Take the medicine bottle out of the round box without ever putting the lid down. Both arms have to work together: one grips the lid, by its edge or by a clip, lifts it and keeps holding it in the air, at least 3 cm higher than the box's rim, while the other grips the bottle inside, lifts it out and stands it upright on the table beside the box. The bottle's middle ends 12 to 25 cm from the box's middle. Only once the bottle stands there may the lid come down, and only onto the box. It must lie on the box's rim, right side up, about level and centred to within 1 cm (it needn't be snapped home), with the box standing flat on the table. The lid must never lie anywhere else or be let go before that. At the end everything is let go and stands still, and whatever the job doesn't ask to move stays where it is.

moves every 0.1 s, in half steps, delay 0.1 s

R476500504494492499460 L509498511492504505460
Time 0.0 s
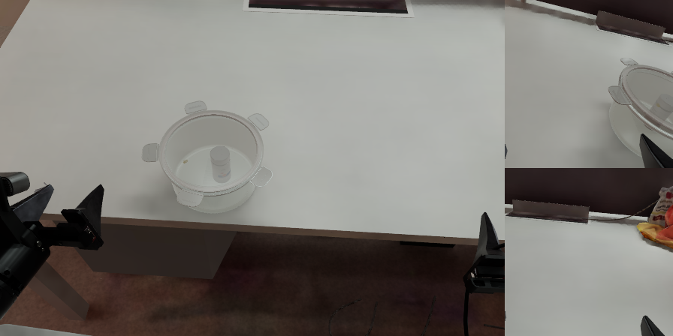C554 R581614315506507600600499494088 L439624331527521594593468480088

R453500509490486497460 L518496520485506512460
R435496513485480493471 L525482530484510516460
R431492515485480493490 L526476536484510518478
R439488514489482493500 L523482532486510518490
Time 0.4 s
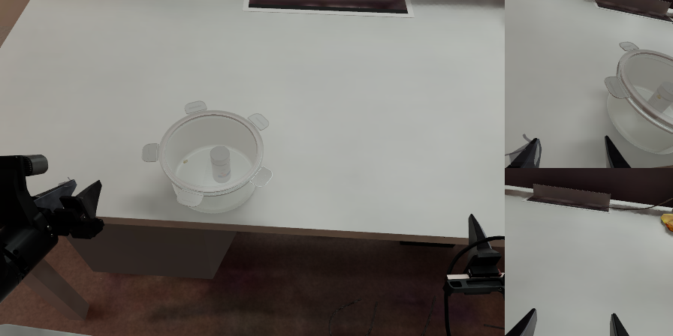C554 R570616317494519598600496507045 L443624335530537588594472479034

R439488514489482495500 L525484532484510518500
R431488515487480495500 L528486533480510518500
R437488514489482495500 L523490528482510516500
R437488514490482497500 L523496526480510518500
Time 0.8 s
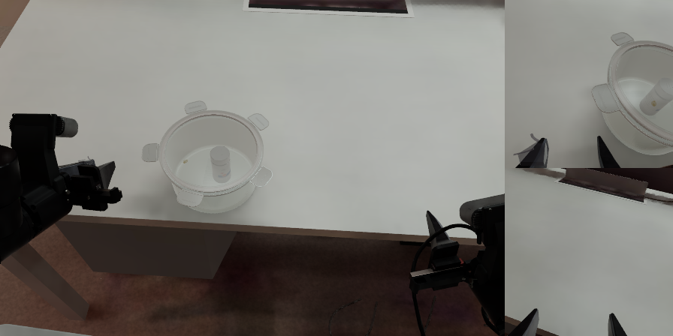C554 R558616319483529594598493520045 L447622340531549581595478476033

R431490515488480497500 L525498528478510518500
R435488513488480497500 L523496526480510518500
R433490513488480497500 L523498526480510518500
R427494513486478497500 L525500528476512519500
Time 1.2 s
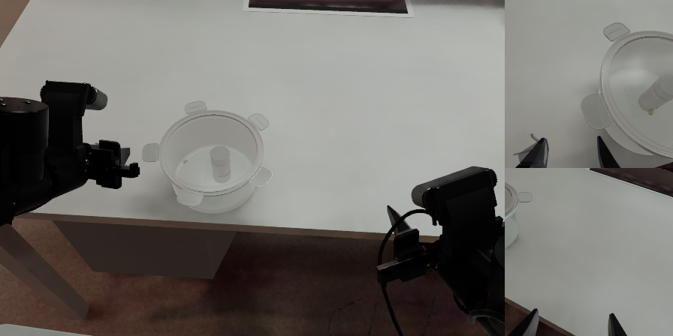C554 R545616322472539588594492533045 L452621346530565570595486473033

R431496511486478497500 L523502524478510516500
R431496511484478498500 L523504524478510518500
R425496512483476496500 L525508526476512519500
R433498509484478498500 L522506522478510516500
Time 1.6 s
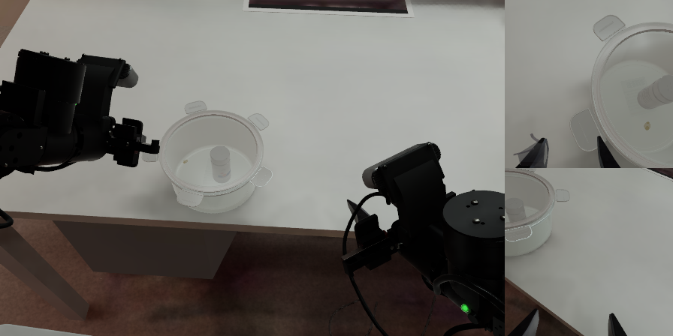C554 R534616324463548580589493545045 L457621352527576559595490469033

R433498509484478498500 L522510520478510518500
R431498509483478496500 L522512522478512518500
R434496507485478495500 L520512520478510516500
R460496502492484497500 L511508507485506512500
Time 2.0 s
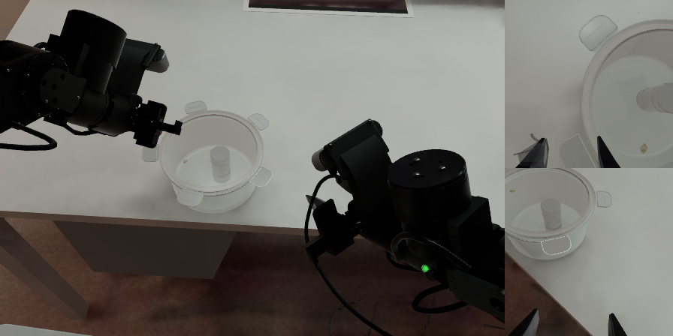C554 R521616326455557569582497557045 L461623357523586546593495464033

R468498501492488499500 L509506505489506509500
R466498501492488499500 L509506507489506509500
R464496502494488499500 L509504509489506509500
R470496501494488499500 L507504505489506509500
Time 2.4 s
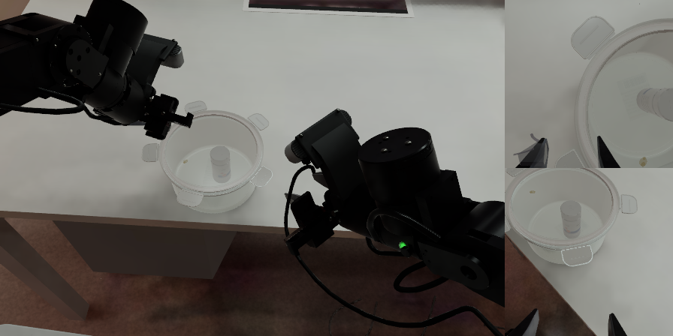C554 R514617328451562561578499563045 L464625360519590538592497461033

R476496498496490498500 L504504502491504507500
R480496498496492498500 L504504502492504505500
R480496500496492498500 L504502502494504505500
R480494500496492500500 L506500501494504505500
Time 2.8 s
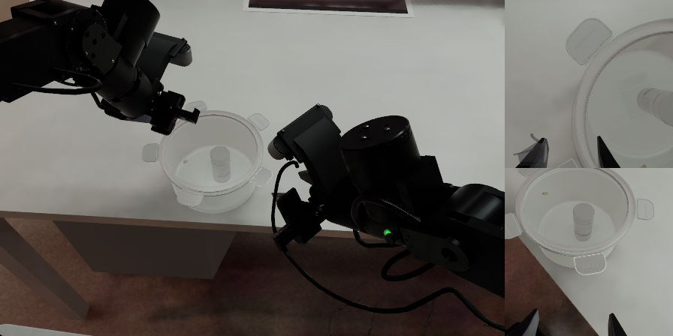C554 R511617328450565558575500566045 L465625361517592534591498460033

R482494498496492500500 L506500501494504505500
R486494497498494500500 L502500500494504505500
R490496497
R494496497 L500500496
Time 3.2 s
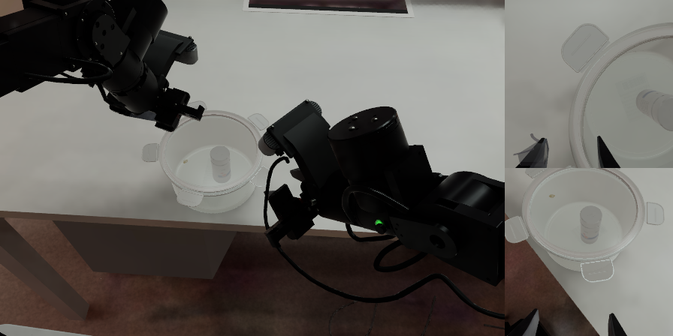C554 R508617328449566555574501568045 L466626362516594531591499458033

R496494496 L500500496
R496494498 L500498496
R496494498 L500498496
R496494498 L500498496
R496494498 L500498496
R496494498 L498498496
R496496498 L498498496
R498496498
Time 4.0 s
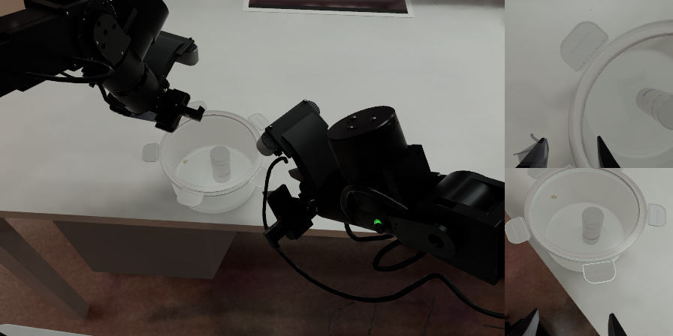C554 R508617328449566555573501568045 L466626362515594531591499458033

hold
hold
hold
hold
hold
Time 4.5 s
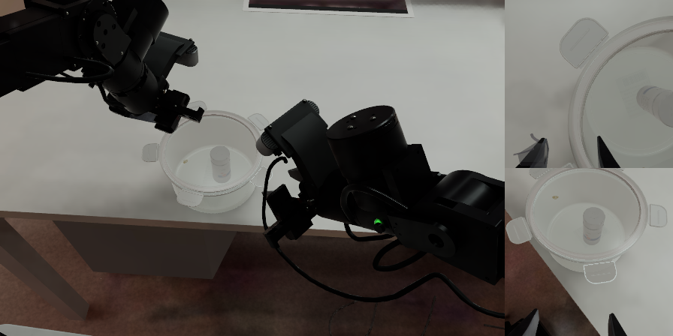C554 R508617328448566554573501568045 L466626362515594530590499457033

hold
L502504502
L502510504
L502512504
L502516504
L502520504
L502518504
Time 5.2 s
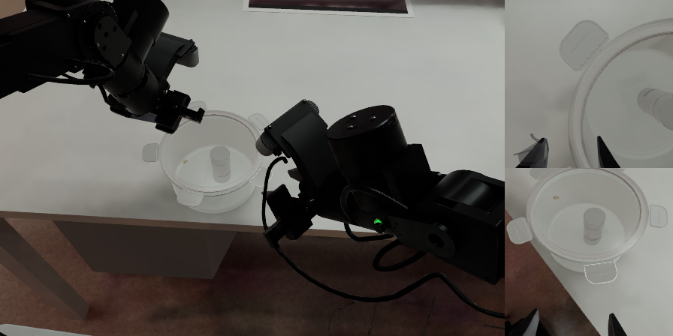C554 R508617328448566554573501568045 L466627362515594531590499457033

L502520504
L502522504
L502520502
L502520502
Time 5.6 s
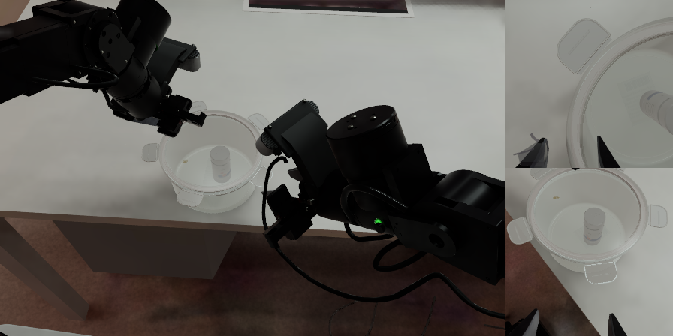C554 R508616328448566554573501568045 L466630362515594531590499457033

L502520502
L500520502
L500520500
L500522502
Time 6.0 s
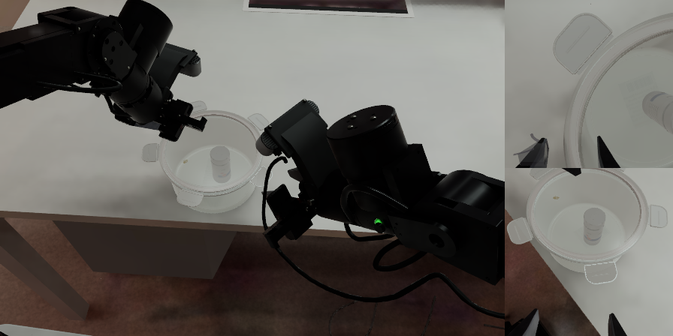C554 R508616328448566554573501568045 L466632362515594531590499457033

L500520500
L500500500500500500500
L500500500
hold
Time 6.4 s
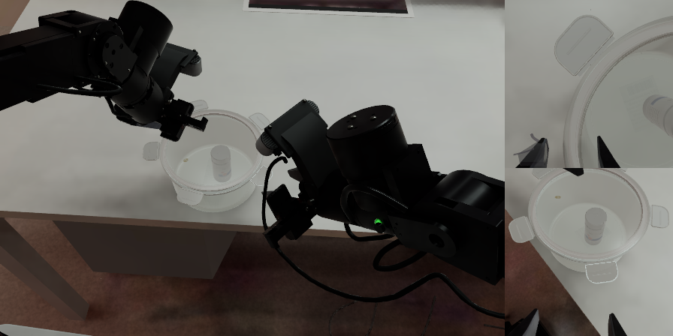C554 R508616328448566554573501568045 L466632363516593532590499457033

L500504500
L500508500
L500510500
L500508500
L500506500
L500508500
L500508500
L500506500
L500506500
L500508500
L500508500
L500506500
L500506500
L500508500
L500508500
L500506500
L500506500
L500508500
L500508500
L500506500
L500506500
L500508500
L500508500
L500506500
L500506500
L500508500
L500508500
L500506500
L500506500500500500467
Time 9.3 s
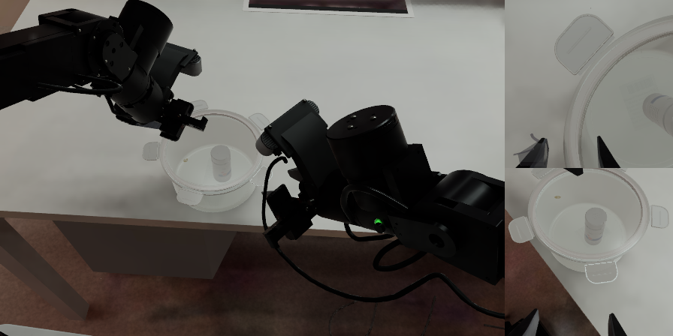C554 R508616328448566554573501568045 L466632363516593532590499457033

L500508500500500500467
L500508500500500500481
L500506500500500500490
L500506500500500500490
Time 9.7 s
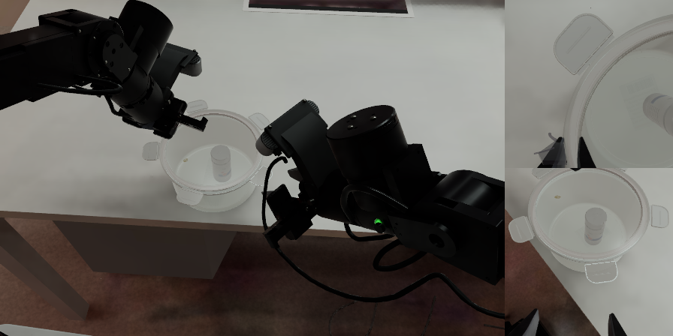C554 R508616328448566554573501568045 L466632363516593532590499457011

L500506500500500500490
L500508500497500492490
L502508500494500484490
L502508500490500481490
L506508499490500479490
L508498497490502483490
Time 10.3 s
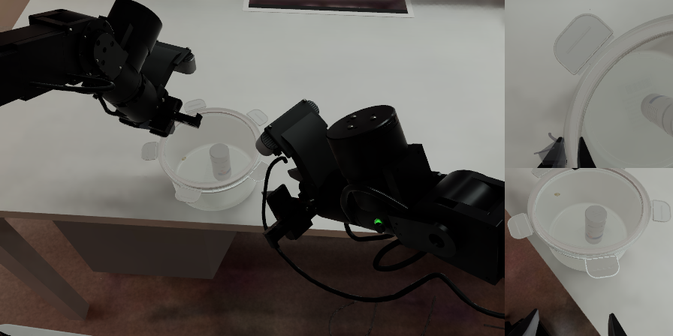C554 R508616328448566554573501568045 L465632364523593530590491458011

L510488497493502487490
L508462495496502496490
L502438498500500504490
L473440493503500508490
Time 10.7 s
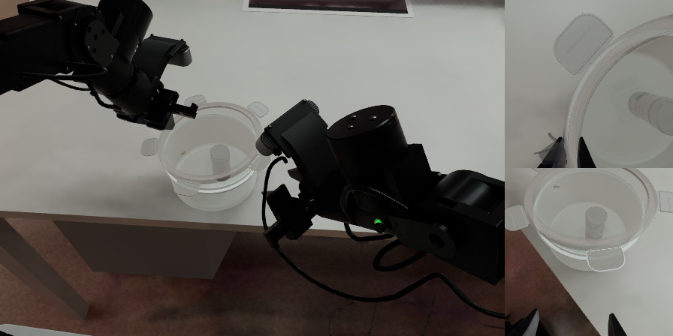C554 R508616328448566554573501568045 L466628364526593527590487458011

L448454485503500508490
L450472487501500506490
R491506511496500496500 L446486487
R482512522489500491500 L438494484500502502490
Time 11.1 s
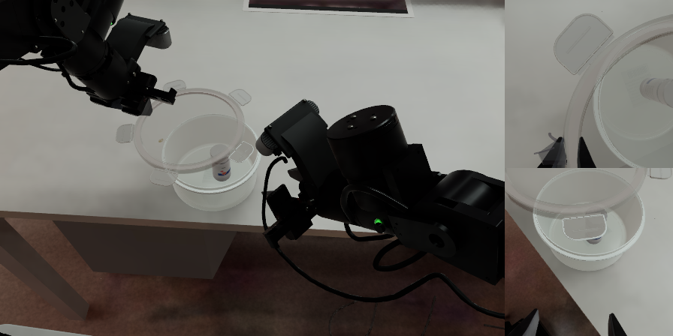C554 R507616328448566554573501568045 L458620362522593530591492458011

R479520526487500487500 L428496483
R475528533482500484500 L430498483500502502490
R470532541480502480500 L434498481
R470534543478502478500 L436498480500504500490
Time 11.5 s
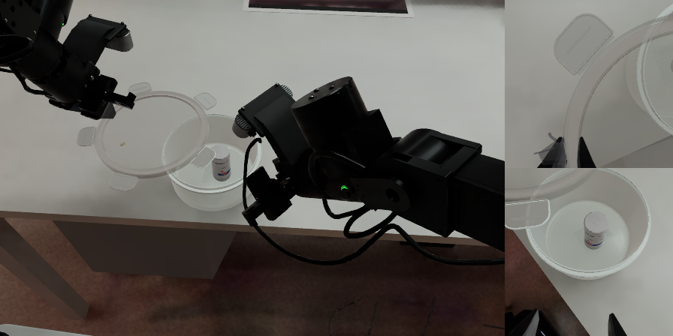C554 R502618335453574549573501569045 L444619360519593530591495459011

R472536541478502478500 L434498483
R472536541476502478500 L434498483502504500490
R476534539478502478500 L440498482
R490526521484502484500 L465498488
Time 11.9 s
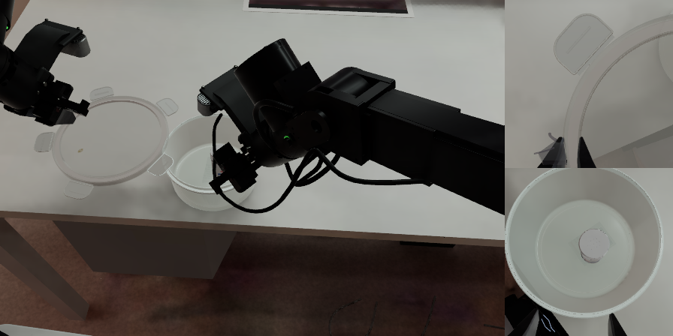C554 R493624345464585537573501568045 L428618356517593532591497459011

R495522515486502485500 L473500491
R492520519489502487500 L475500490
R492522519489502487500 L473500491
R497522512489502487500 L481500492500502498490
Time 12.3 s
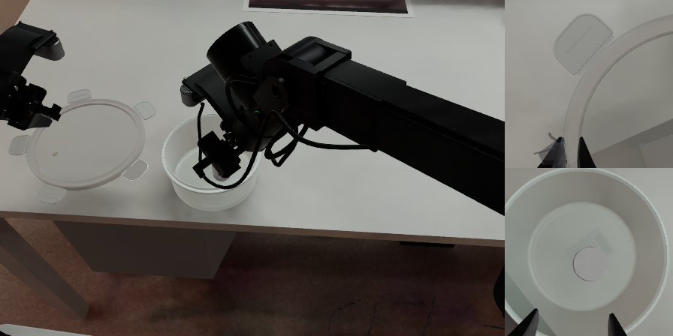C554 R491626348469589532573501568045 L423618355517593532591497458011

R499516510491502489500 L487498493
R501514508493502491500 L489500493
R501514506493502493500 L489500493
R501514506493502493500 L491500495
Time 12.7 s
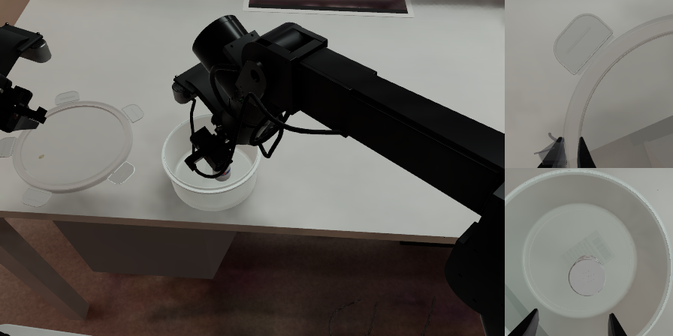C554 R489628351473592528573501568045 L418618354516593532591498458011

R501514508493502493500 L491500495
R501514506493502493500 L494498497
R504512502495502494500
R508510499496502496500 L506498499
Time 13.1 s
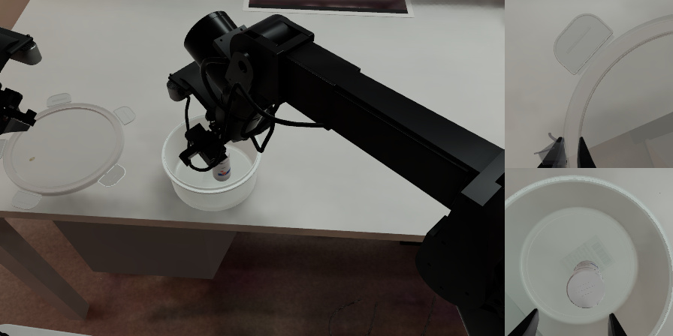C554 R488629352475593526573501568045 L416618353516593532591498458011

R508508499 L508498501
R506506499 L506500501
R506508497 L506500501
R506508497 L506500501
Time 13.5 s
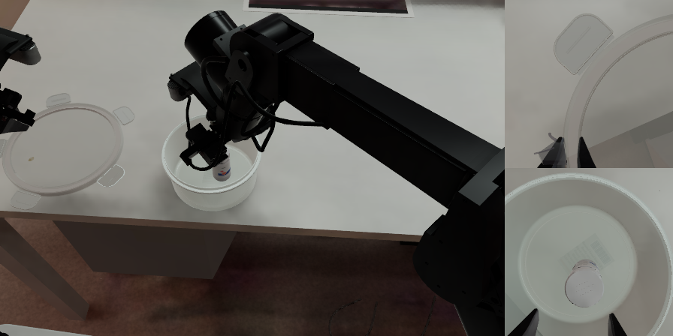C554 R488629352475593526574501568045 L416618353516593532591498458011

R504508498 L506500501
R506508497 L506500501
R506508497 L506500499
R504508498
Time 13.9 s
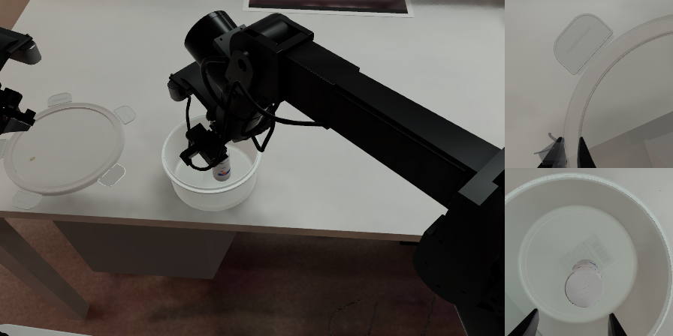C554 R488629352475593526574501568045 L416618353518593532591497458011

R504506498
R504506498
R504506498
R504506498
R504506498
R504506500
R504504500
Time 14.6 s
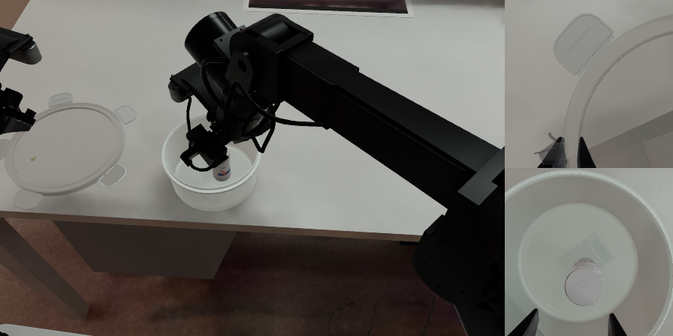C554 R488629352476594525574501567045 L417618353519593532590496457011

R502504500
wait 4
R499520506
R495534511
R493538513
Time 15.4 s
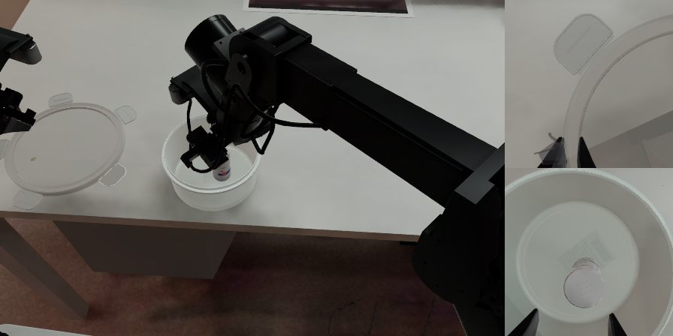C554 R488631352476594525574501567045 L417618353519593532590496457011

R495522511
R495514509
R495514509
R495518509
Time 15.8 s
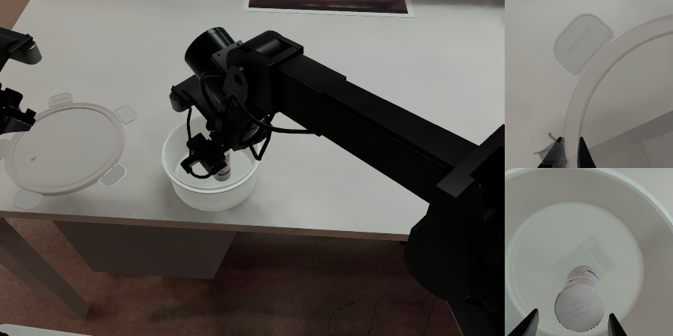C554 R487636354476594524574501567045 L417618353519593532590496457011

R497520508
R497516508502502500500
R497514506
R497514506
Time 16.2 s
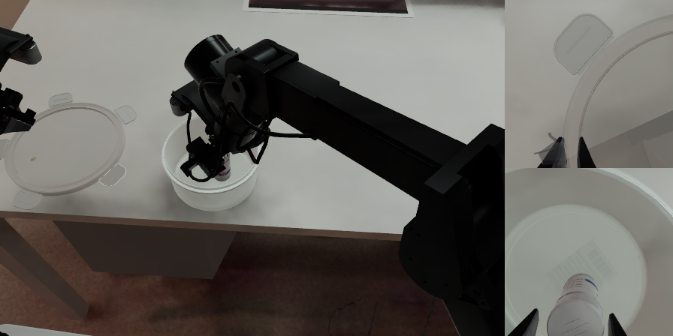C554 R487640355477594525575501567045 L417618353519593532590496457011

R496510504
R498506502
hold
hold
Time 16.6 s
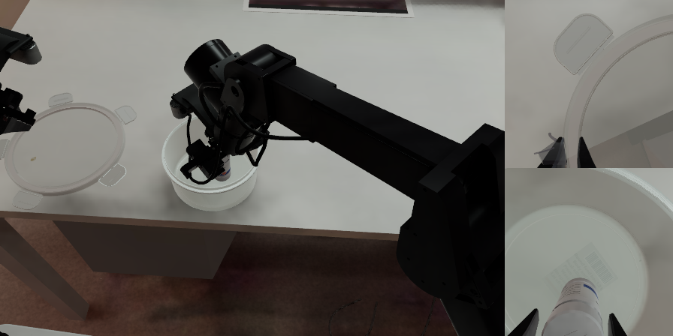C554 R487641355477594525575501567045 L417618353519593532590496457011

hold
hold
hold
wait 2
R498500500500500500460
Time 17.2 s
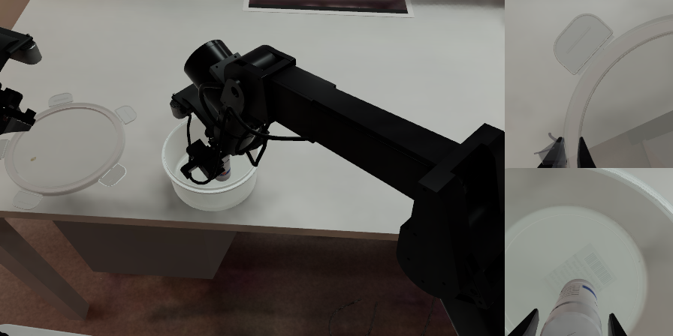C554 R487641355477594525575500566045 L417618353519593532590496457011

R500498500500500500460
R500498500500500500469
R500500500500500500470
R500500500500500500470
R504472496
R507444493502500502490
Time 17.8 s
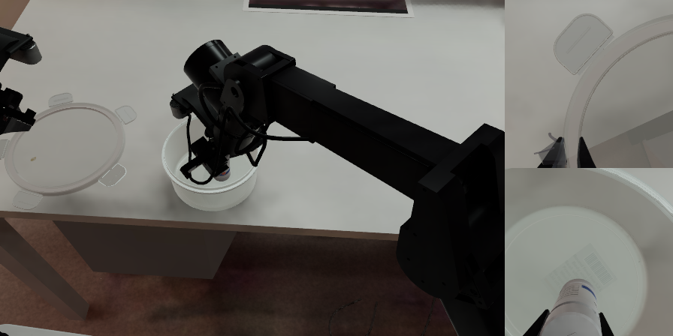C554 R487641355477594525575500566031 L417618353519593532590496457011

R511404487505500506490
R514374484509500507490
R544380479507504507490
R572404477502510504490
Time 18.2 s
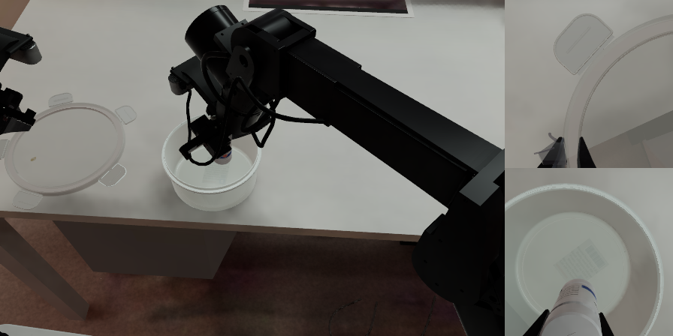C554 R489624353474592529575500566031 L417618353519593532590496457011

R586452479498514498490
R587484487496514496490
R581498490496514496490
R552494495498508500490
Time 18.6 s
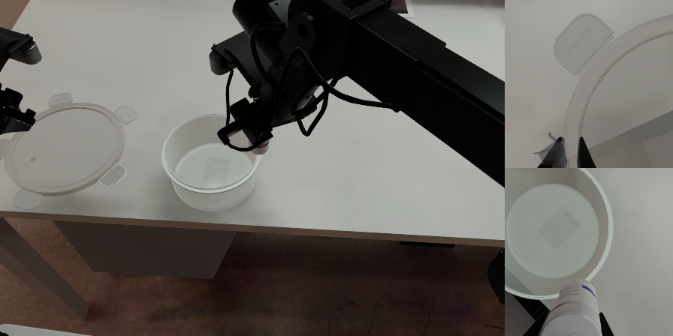C554 R504616350478593529580500560031 L417618353519593532590496457011

R550496497500510502490
R559506492500510500490
R571512491498512500490
R548502497500508502490
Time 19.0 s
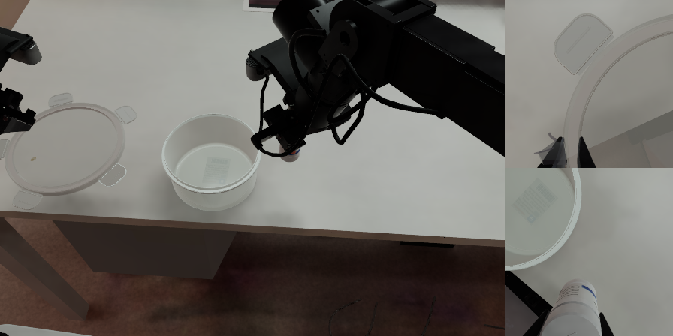C554 R516618348481594529584500554031 L417618353519593532590496457011

R526524499500504502490
R516550498500502502490
R520564498
R512556503
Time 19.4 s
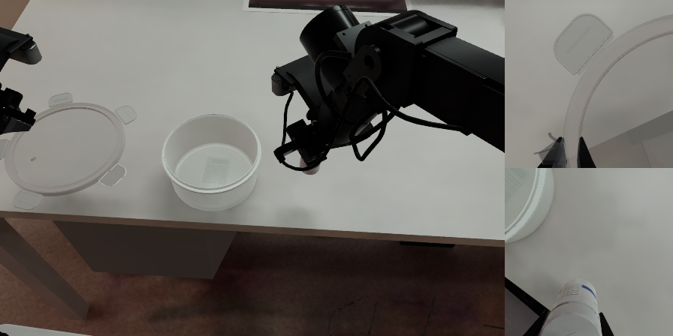C554 R522625346484595528586500550031 L417618353519593532590496457011

R501542506504500504490
R495534507
R494528505
R494526505
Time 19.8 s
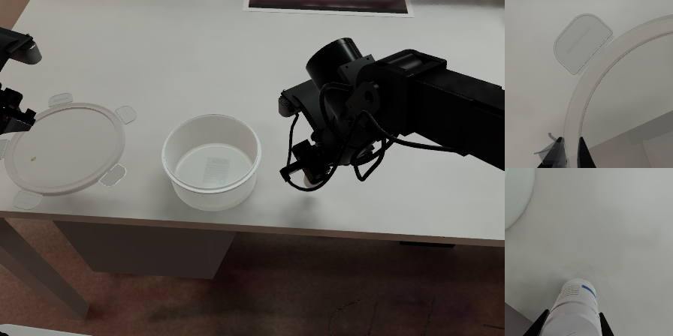C554 R524634347483594529587500549031 L417618353519593532590496457011

R496524502
R496520502
R496516502
R498516502
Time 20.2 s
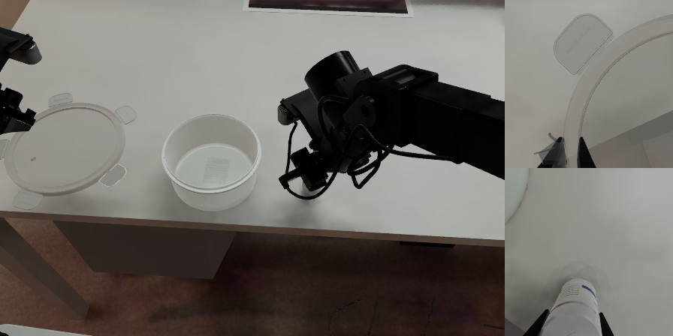C554 R524638347483594529587500549031 L417618353519593532590496457011

R498516500
R498516500
R498510500
R498506500
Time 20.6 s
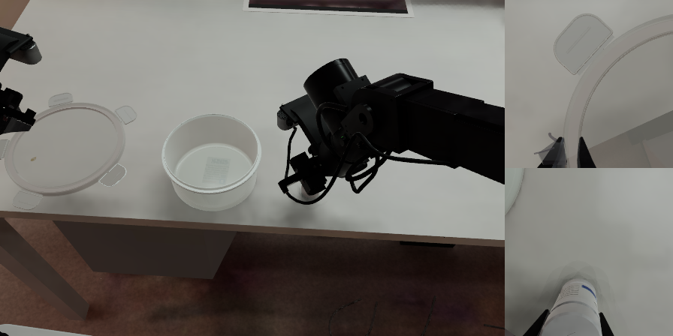C554 R524641347483594530587500549031 L417618353519593532590496457011

hold
hold
hold
R498500500500498500524
R498500500500498500524
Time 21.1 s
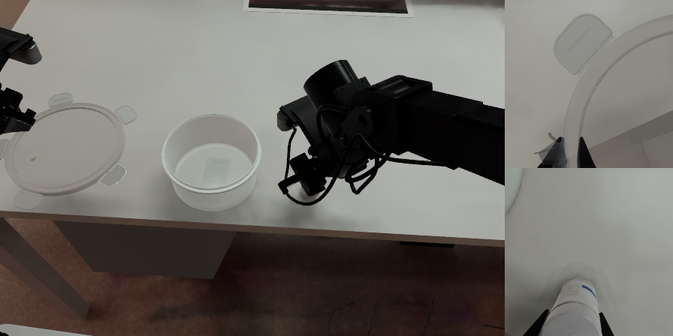C554 R524641347483594530587500549032 L417618353519593532590496457011

R498500500500500500520
hold
hold
hold
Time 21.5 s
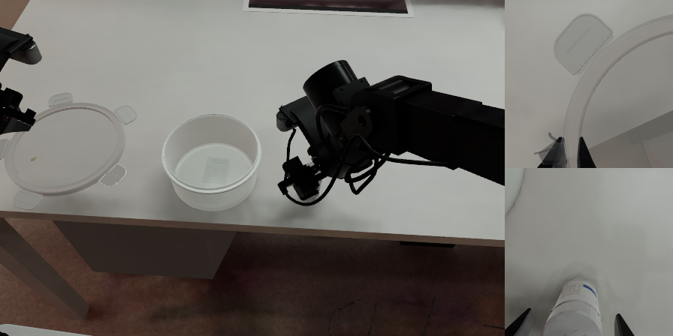C554 R524641347483594530587500550053 L417618353519593532590496457011

hold
R505472491
R510444481
R510450483
R514448476504500504500 L519500504
R522448464507500505500 L539500508
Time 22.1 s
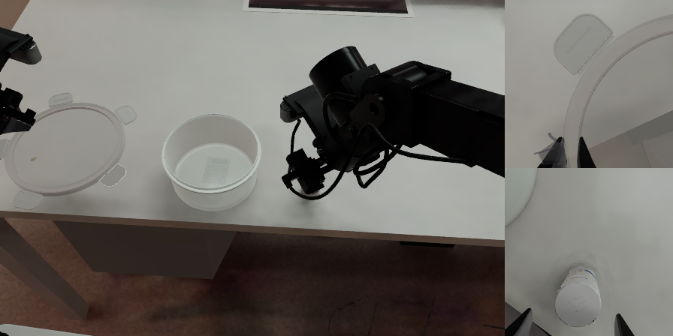C554 R525634344482594531587500550053 L417618353519593531591496458011

R521452468507500505500 L537500508
R523456466513500507500 L539502512
R529462453515500511500 L550504513
R529454453519500512500 L560502516
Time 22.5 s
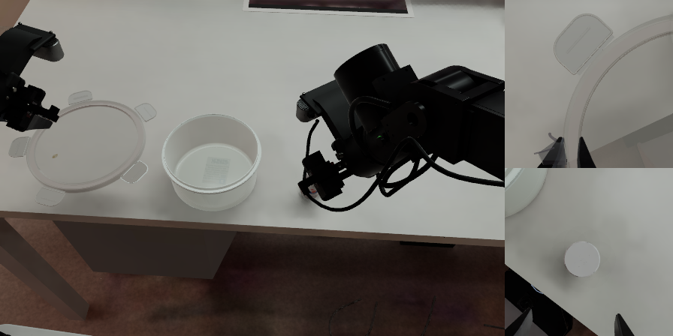C554 R529626338479591536587500550053 L426618355520593531590496457011

R526450457524498514500 L560504516
R528452455524498514500 L560504518
R528454455522500514500 L558502520
R514472476515500509500 L561502522
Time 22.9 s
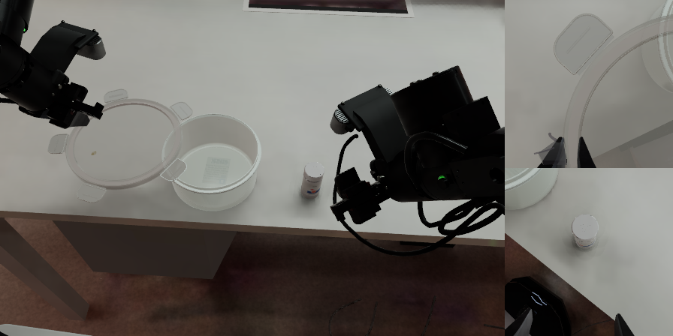C554 R535616327471582550587501550053 L440618357520593530590495456011

R503490494506500503500 L565504522
L558502520
L554504521
L550506521
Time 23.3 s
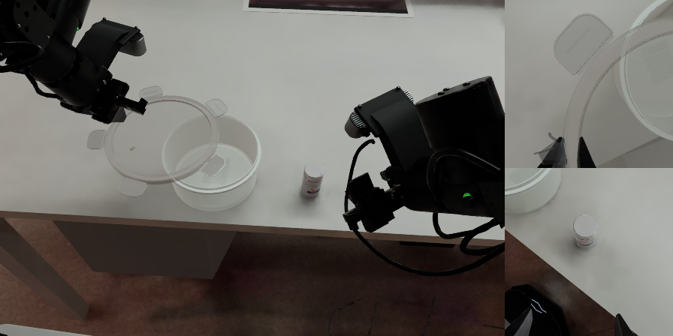C554 R536614326470580552587501550053 L452619359519593530590496456011

L548508519
L527504513
L522504514
L522506514
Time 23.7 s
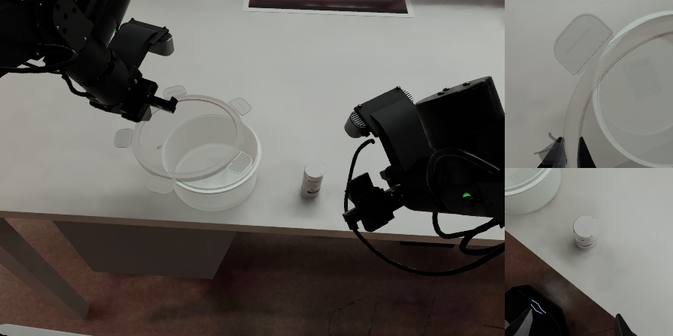C554 R536614326470580552587501550053 L459621361519593530590496457011

L524508514
L517506512
L513504513
L513502513
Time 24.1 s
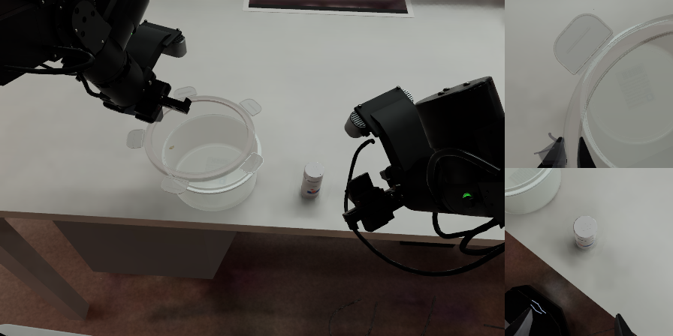C554 R536614326470580552587501550053 L463622361519594530590496457011

L513504513
L513504513
L509502511
L505500510
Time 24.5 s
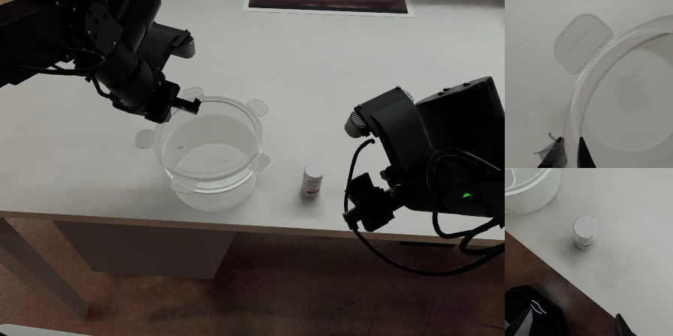C554 R536614326470580552587501550053 L466623362518594530590496457011

L501498510
L499498508
L499500508
L499500508
L499500508
L497500508
L497500508
L499500508
L499500508
L497500508
L497500508
L499500508
L499500508
L497498508
L497500508
L499500506
L497500506
L497500508
L497500508
L497500506
L497500508
L497500508
L497500506
L497500506
L497516508
L497528510
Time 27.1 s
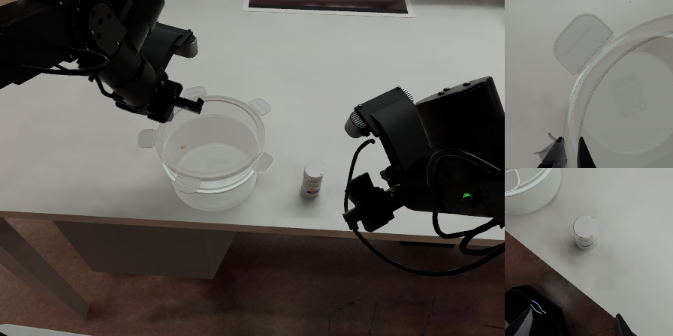C554 R536614326470580552587501550053 L467623363518593530590496457011

L495532511
L495526513
L497516510
L497514508504500504490
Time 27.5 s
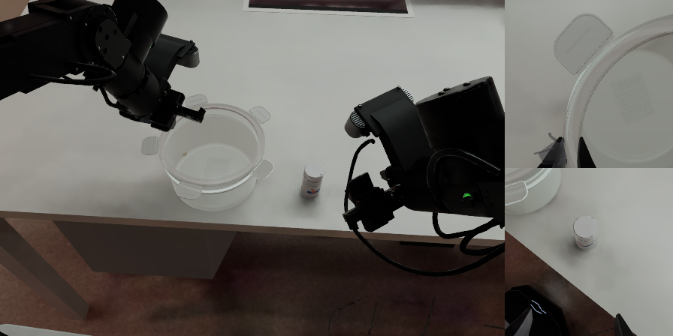C554 R536614326470580552587501550053 L467628363518593530590496457011

L497516506505500506490
L495516507503500506490
L497514508505500506490
L499516506505500506490
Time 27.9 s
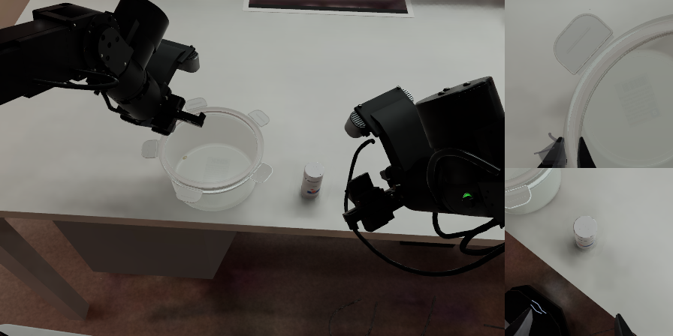C554 R536614326470580552587501550053 L466630363518593531591497458011

L496516504
L496514502
L496508504
L496508504
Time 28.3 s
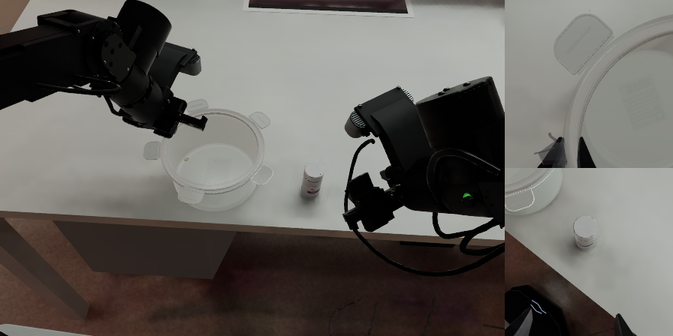C554 R536614326470580552587501550053 L467632363517593532590498457011

L496508504
L494508505
L496506502
L496506502
L496506502
L496506500500500502516
L496506500500500502516
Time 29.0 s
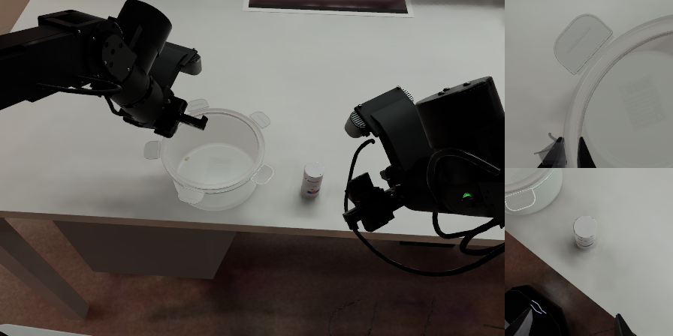C554 R536614326470580552587501550053 L467632364517593533590498457012

L496506500498500502513
L498506496
L498506496
L497506494
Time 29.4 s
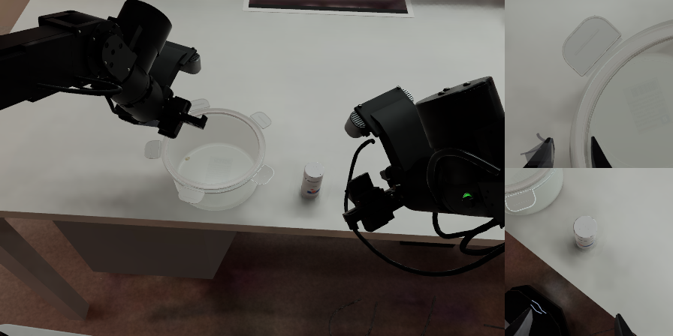C554 R536614326470580552587501550053 L466632365516593534591500458025

L497506494
L495478490
L491450487
L473444469
L457452454
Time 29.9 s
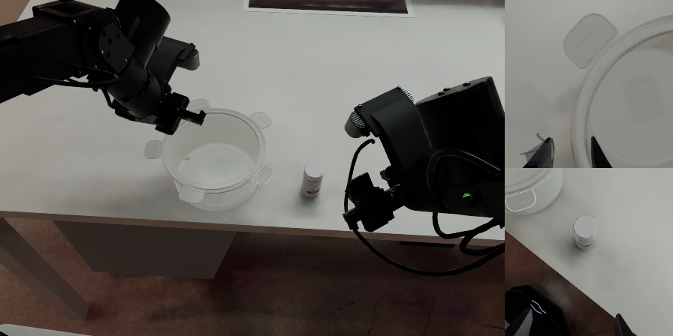C554 R536614326470580552587501550053 L465627363516593532591499458025

L448468447
L464482459
L470484467
L473486469
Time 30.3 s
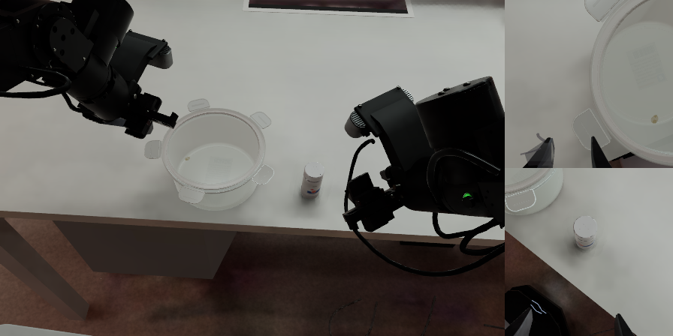C554 R536614326470580552587501550053 L457621355516593532591499458025

L473486469
L477488474
L482490480
L486492483
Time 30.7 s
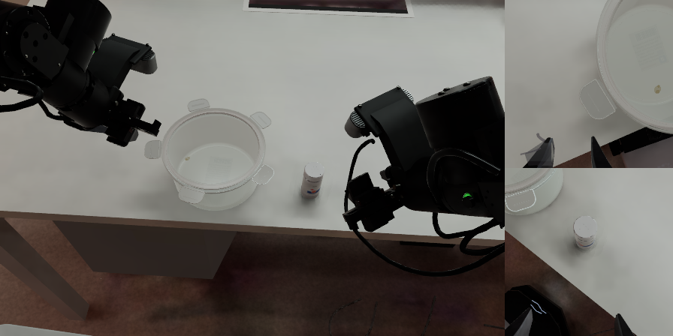C554 R536614326470580552587501550053 L454619351516593533591499458025

L488492485
L488492485
L486492485
L488494483
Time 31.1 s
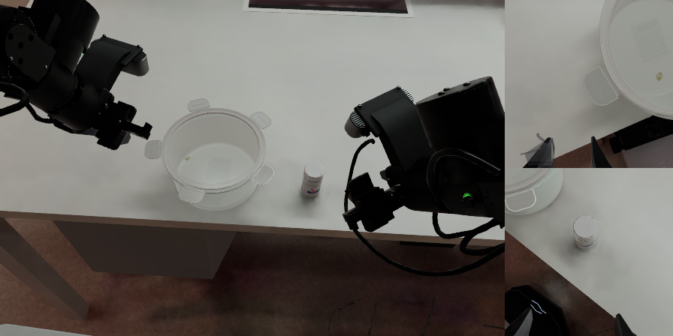C554 R536614326470580552587501550053 L451618348516593533591499458025

L491496487
L495496492
L498498496
L500498496
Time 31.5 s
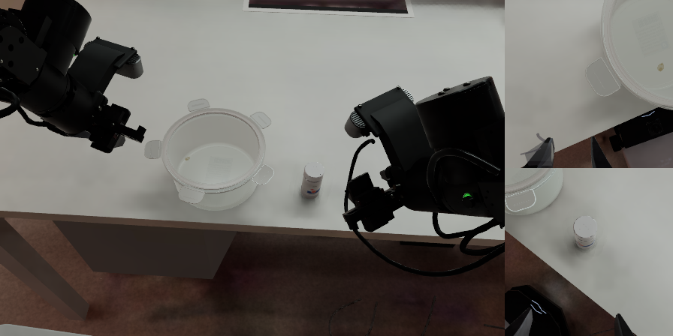C554 R536614326470580552587501550053 L450618347516593532591499458025

L500498498
L498498498
L498498498
L500498496
L500498496
hold
L498496498
L498496498
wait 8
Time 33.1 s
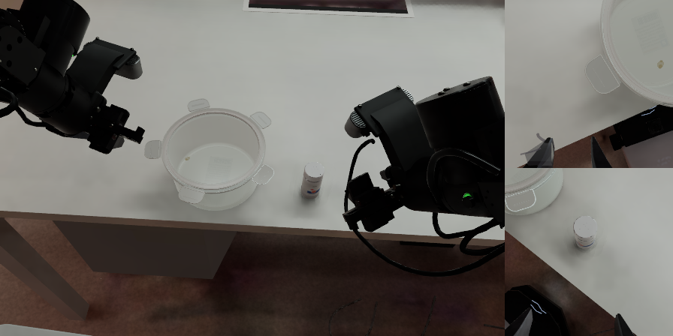C554 R536614326470580552587501550053 L450618347516593532590499457025

hold
hold
hold
hold
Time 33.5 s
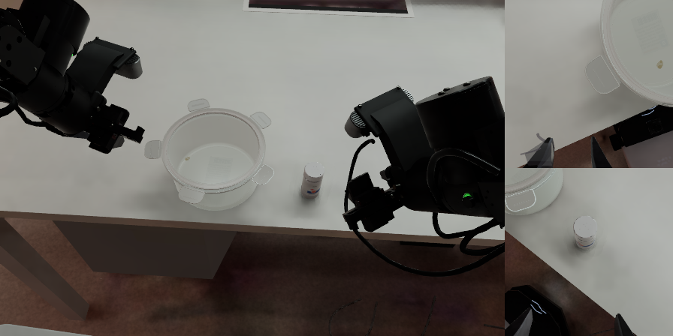C554 R536614326470580552587501550053 L450617347516593532590499457025

hold
hold
hold
hold
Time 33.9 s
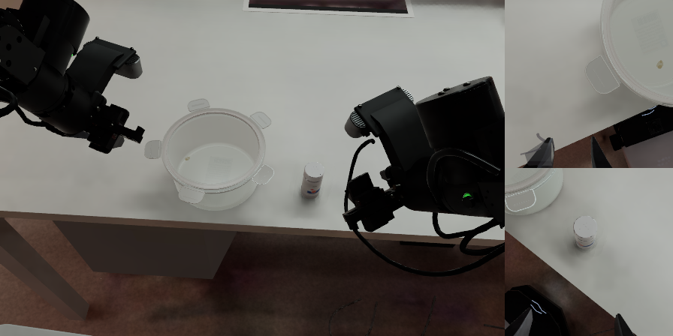C554 R536614326470580552587501550053 L450617347516593532590499457025

hold
hold
hold
hold
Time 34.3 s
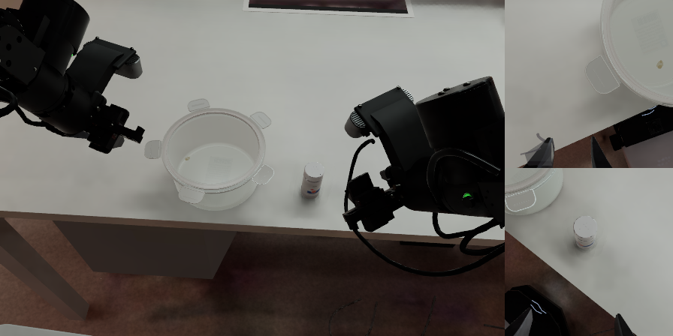C554 R536614326470580552587501550053 L450617347516593532590499457025

done
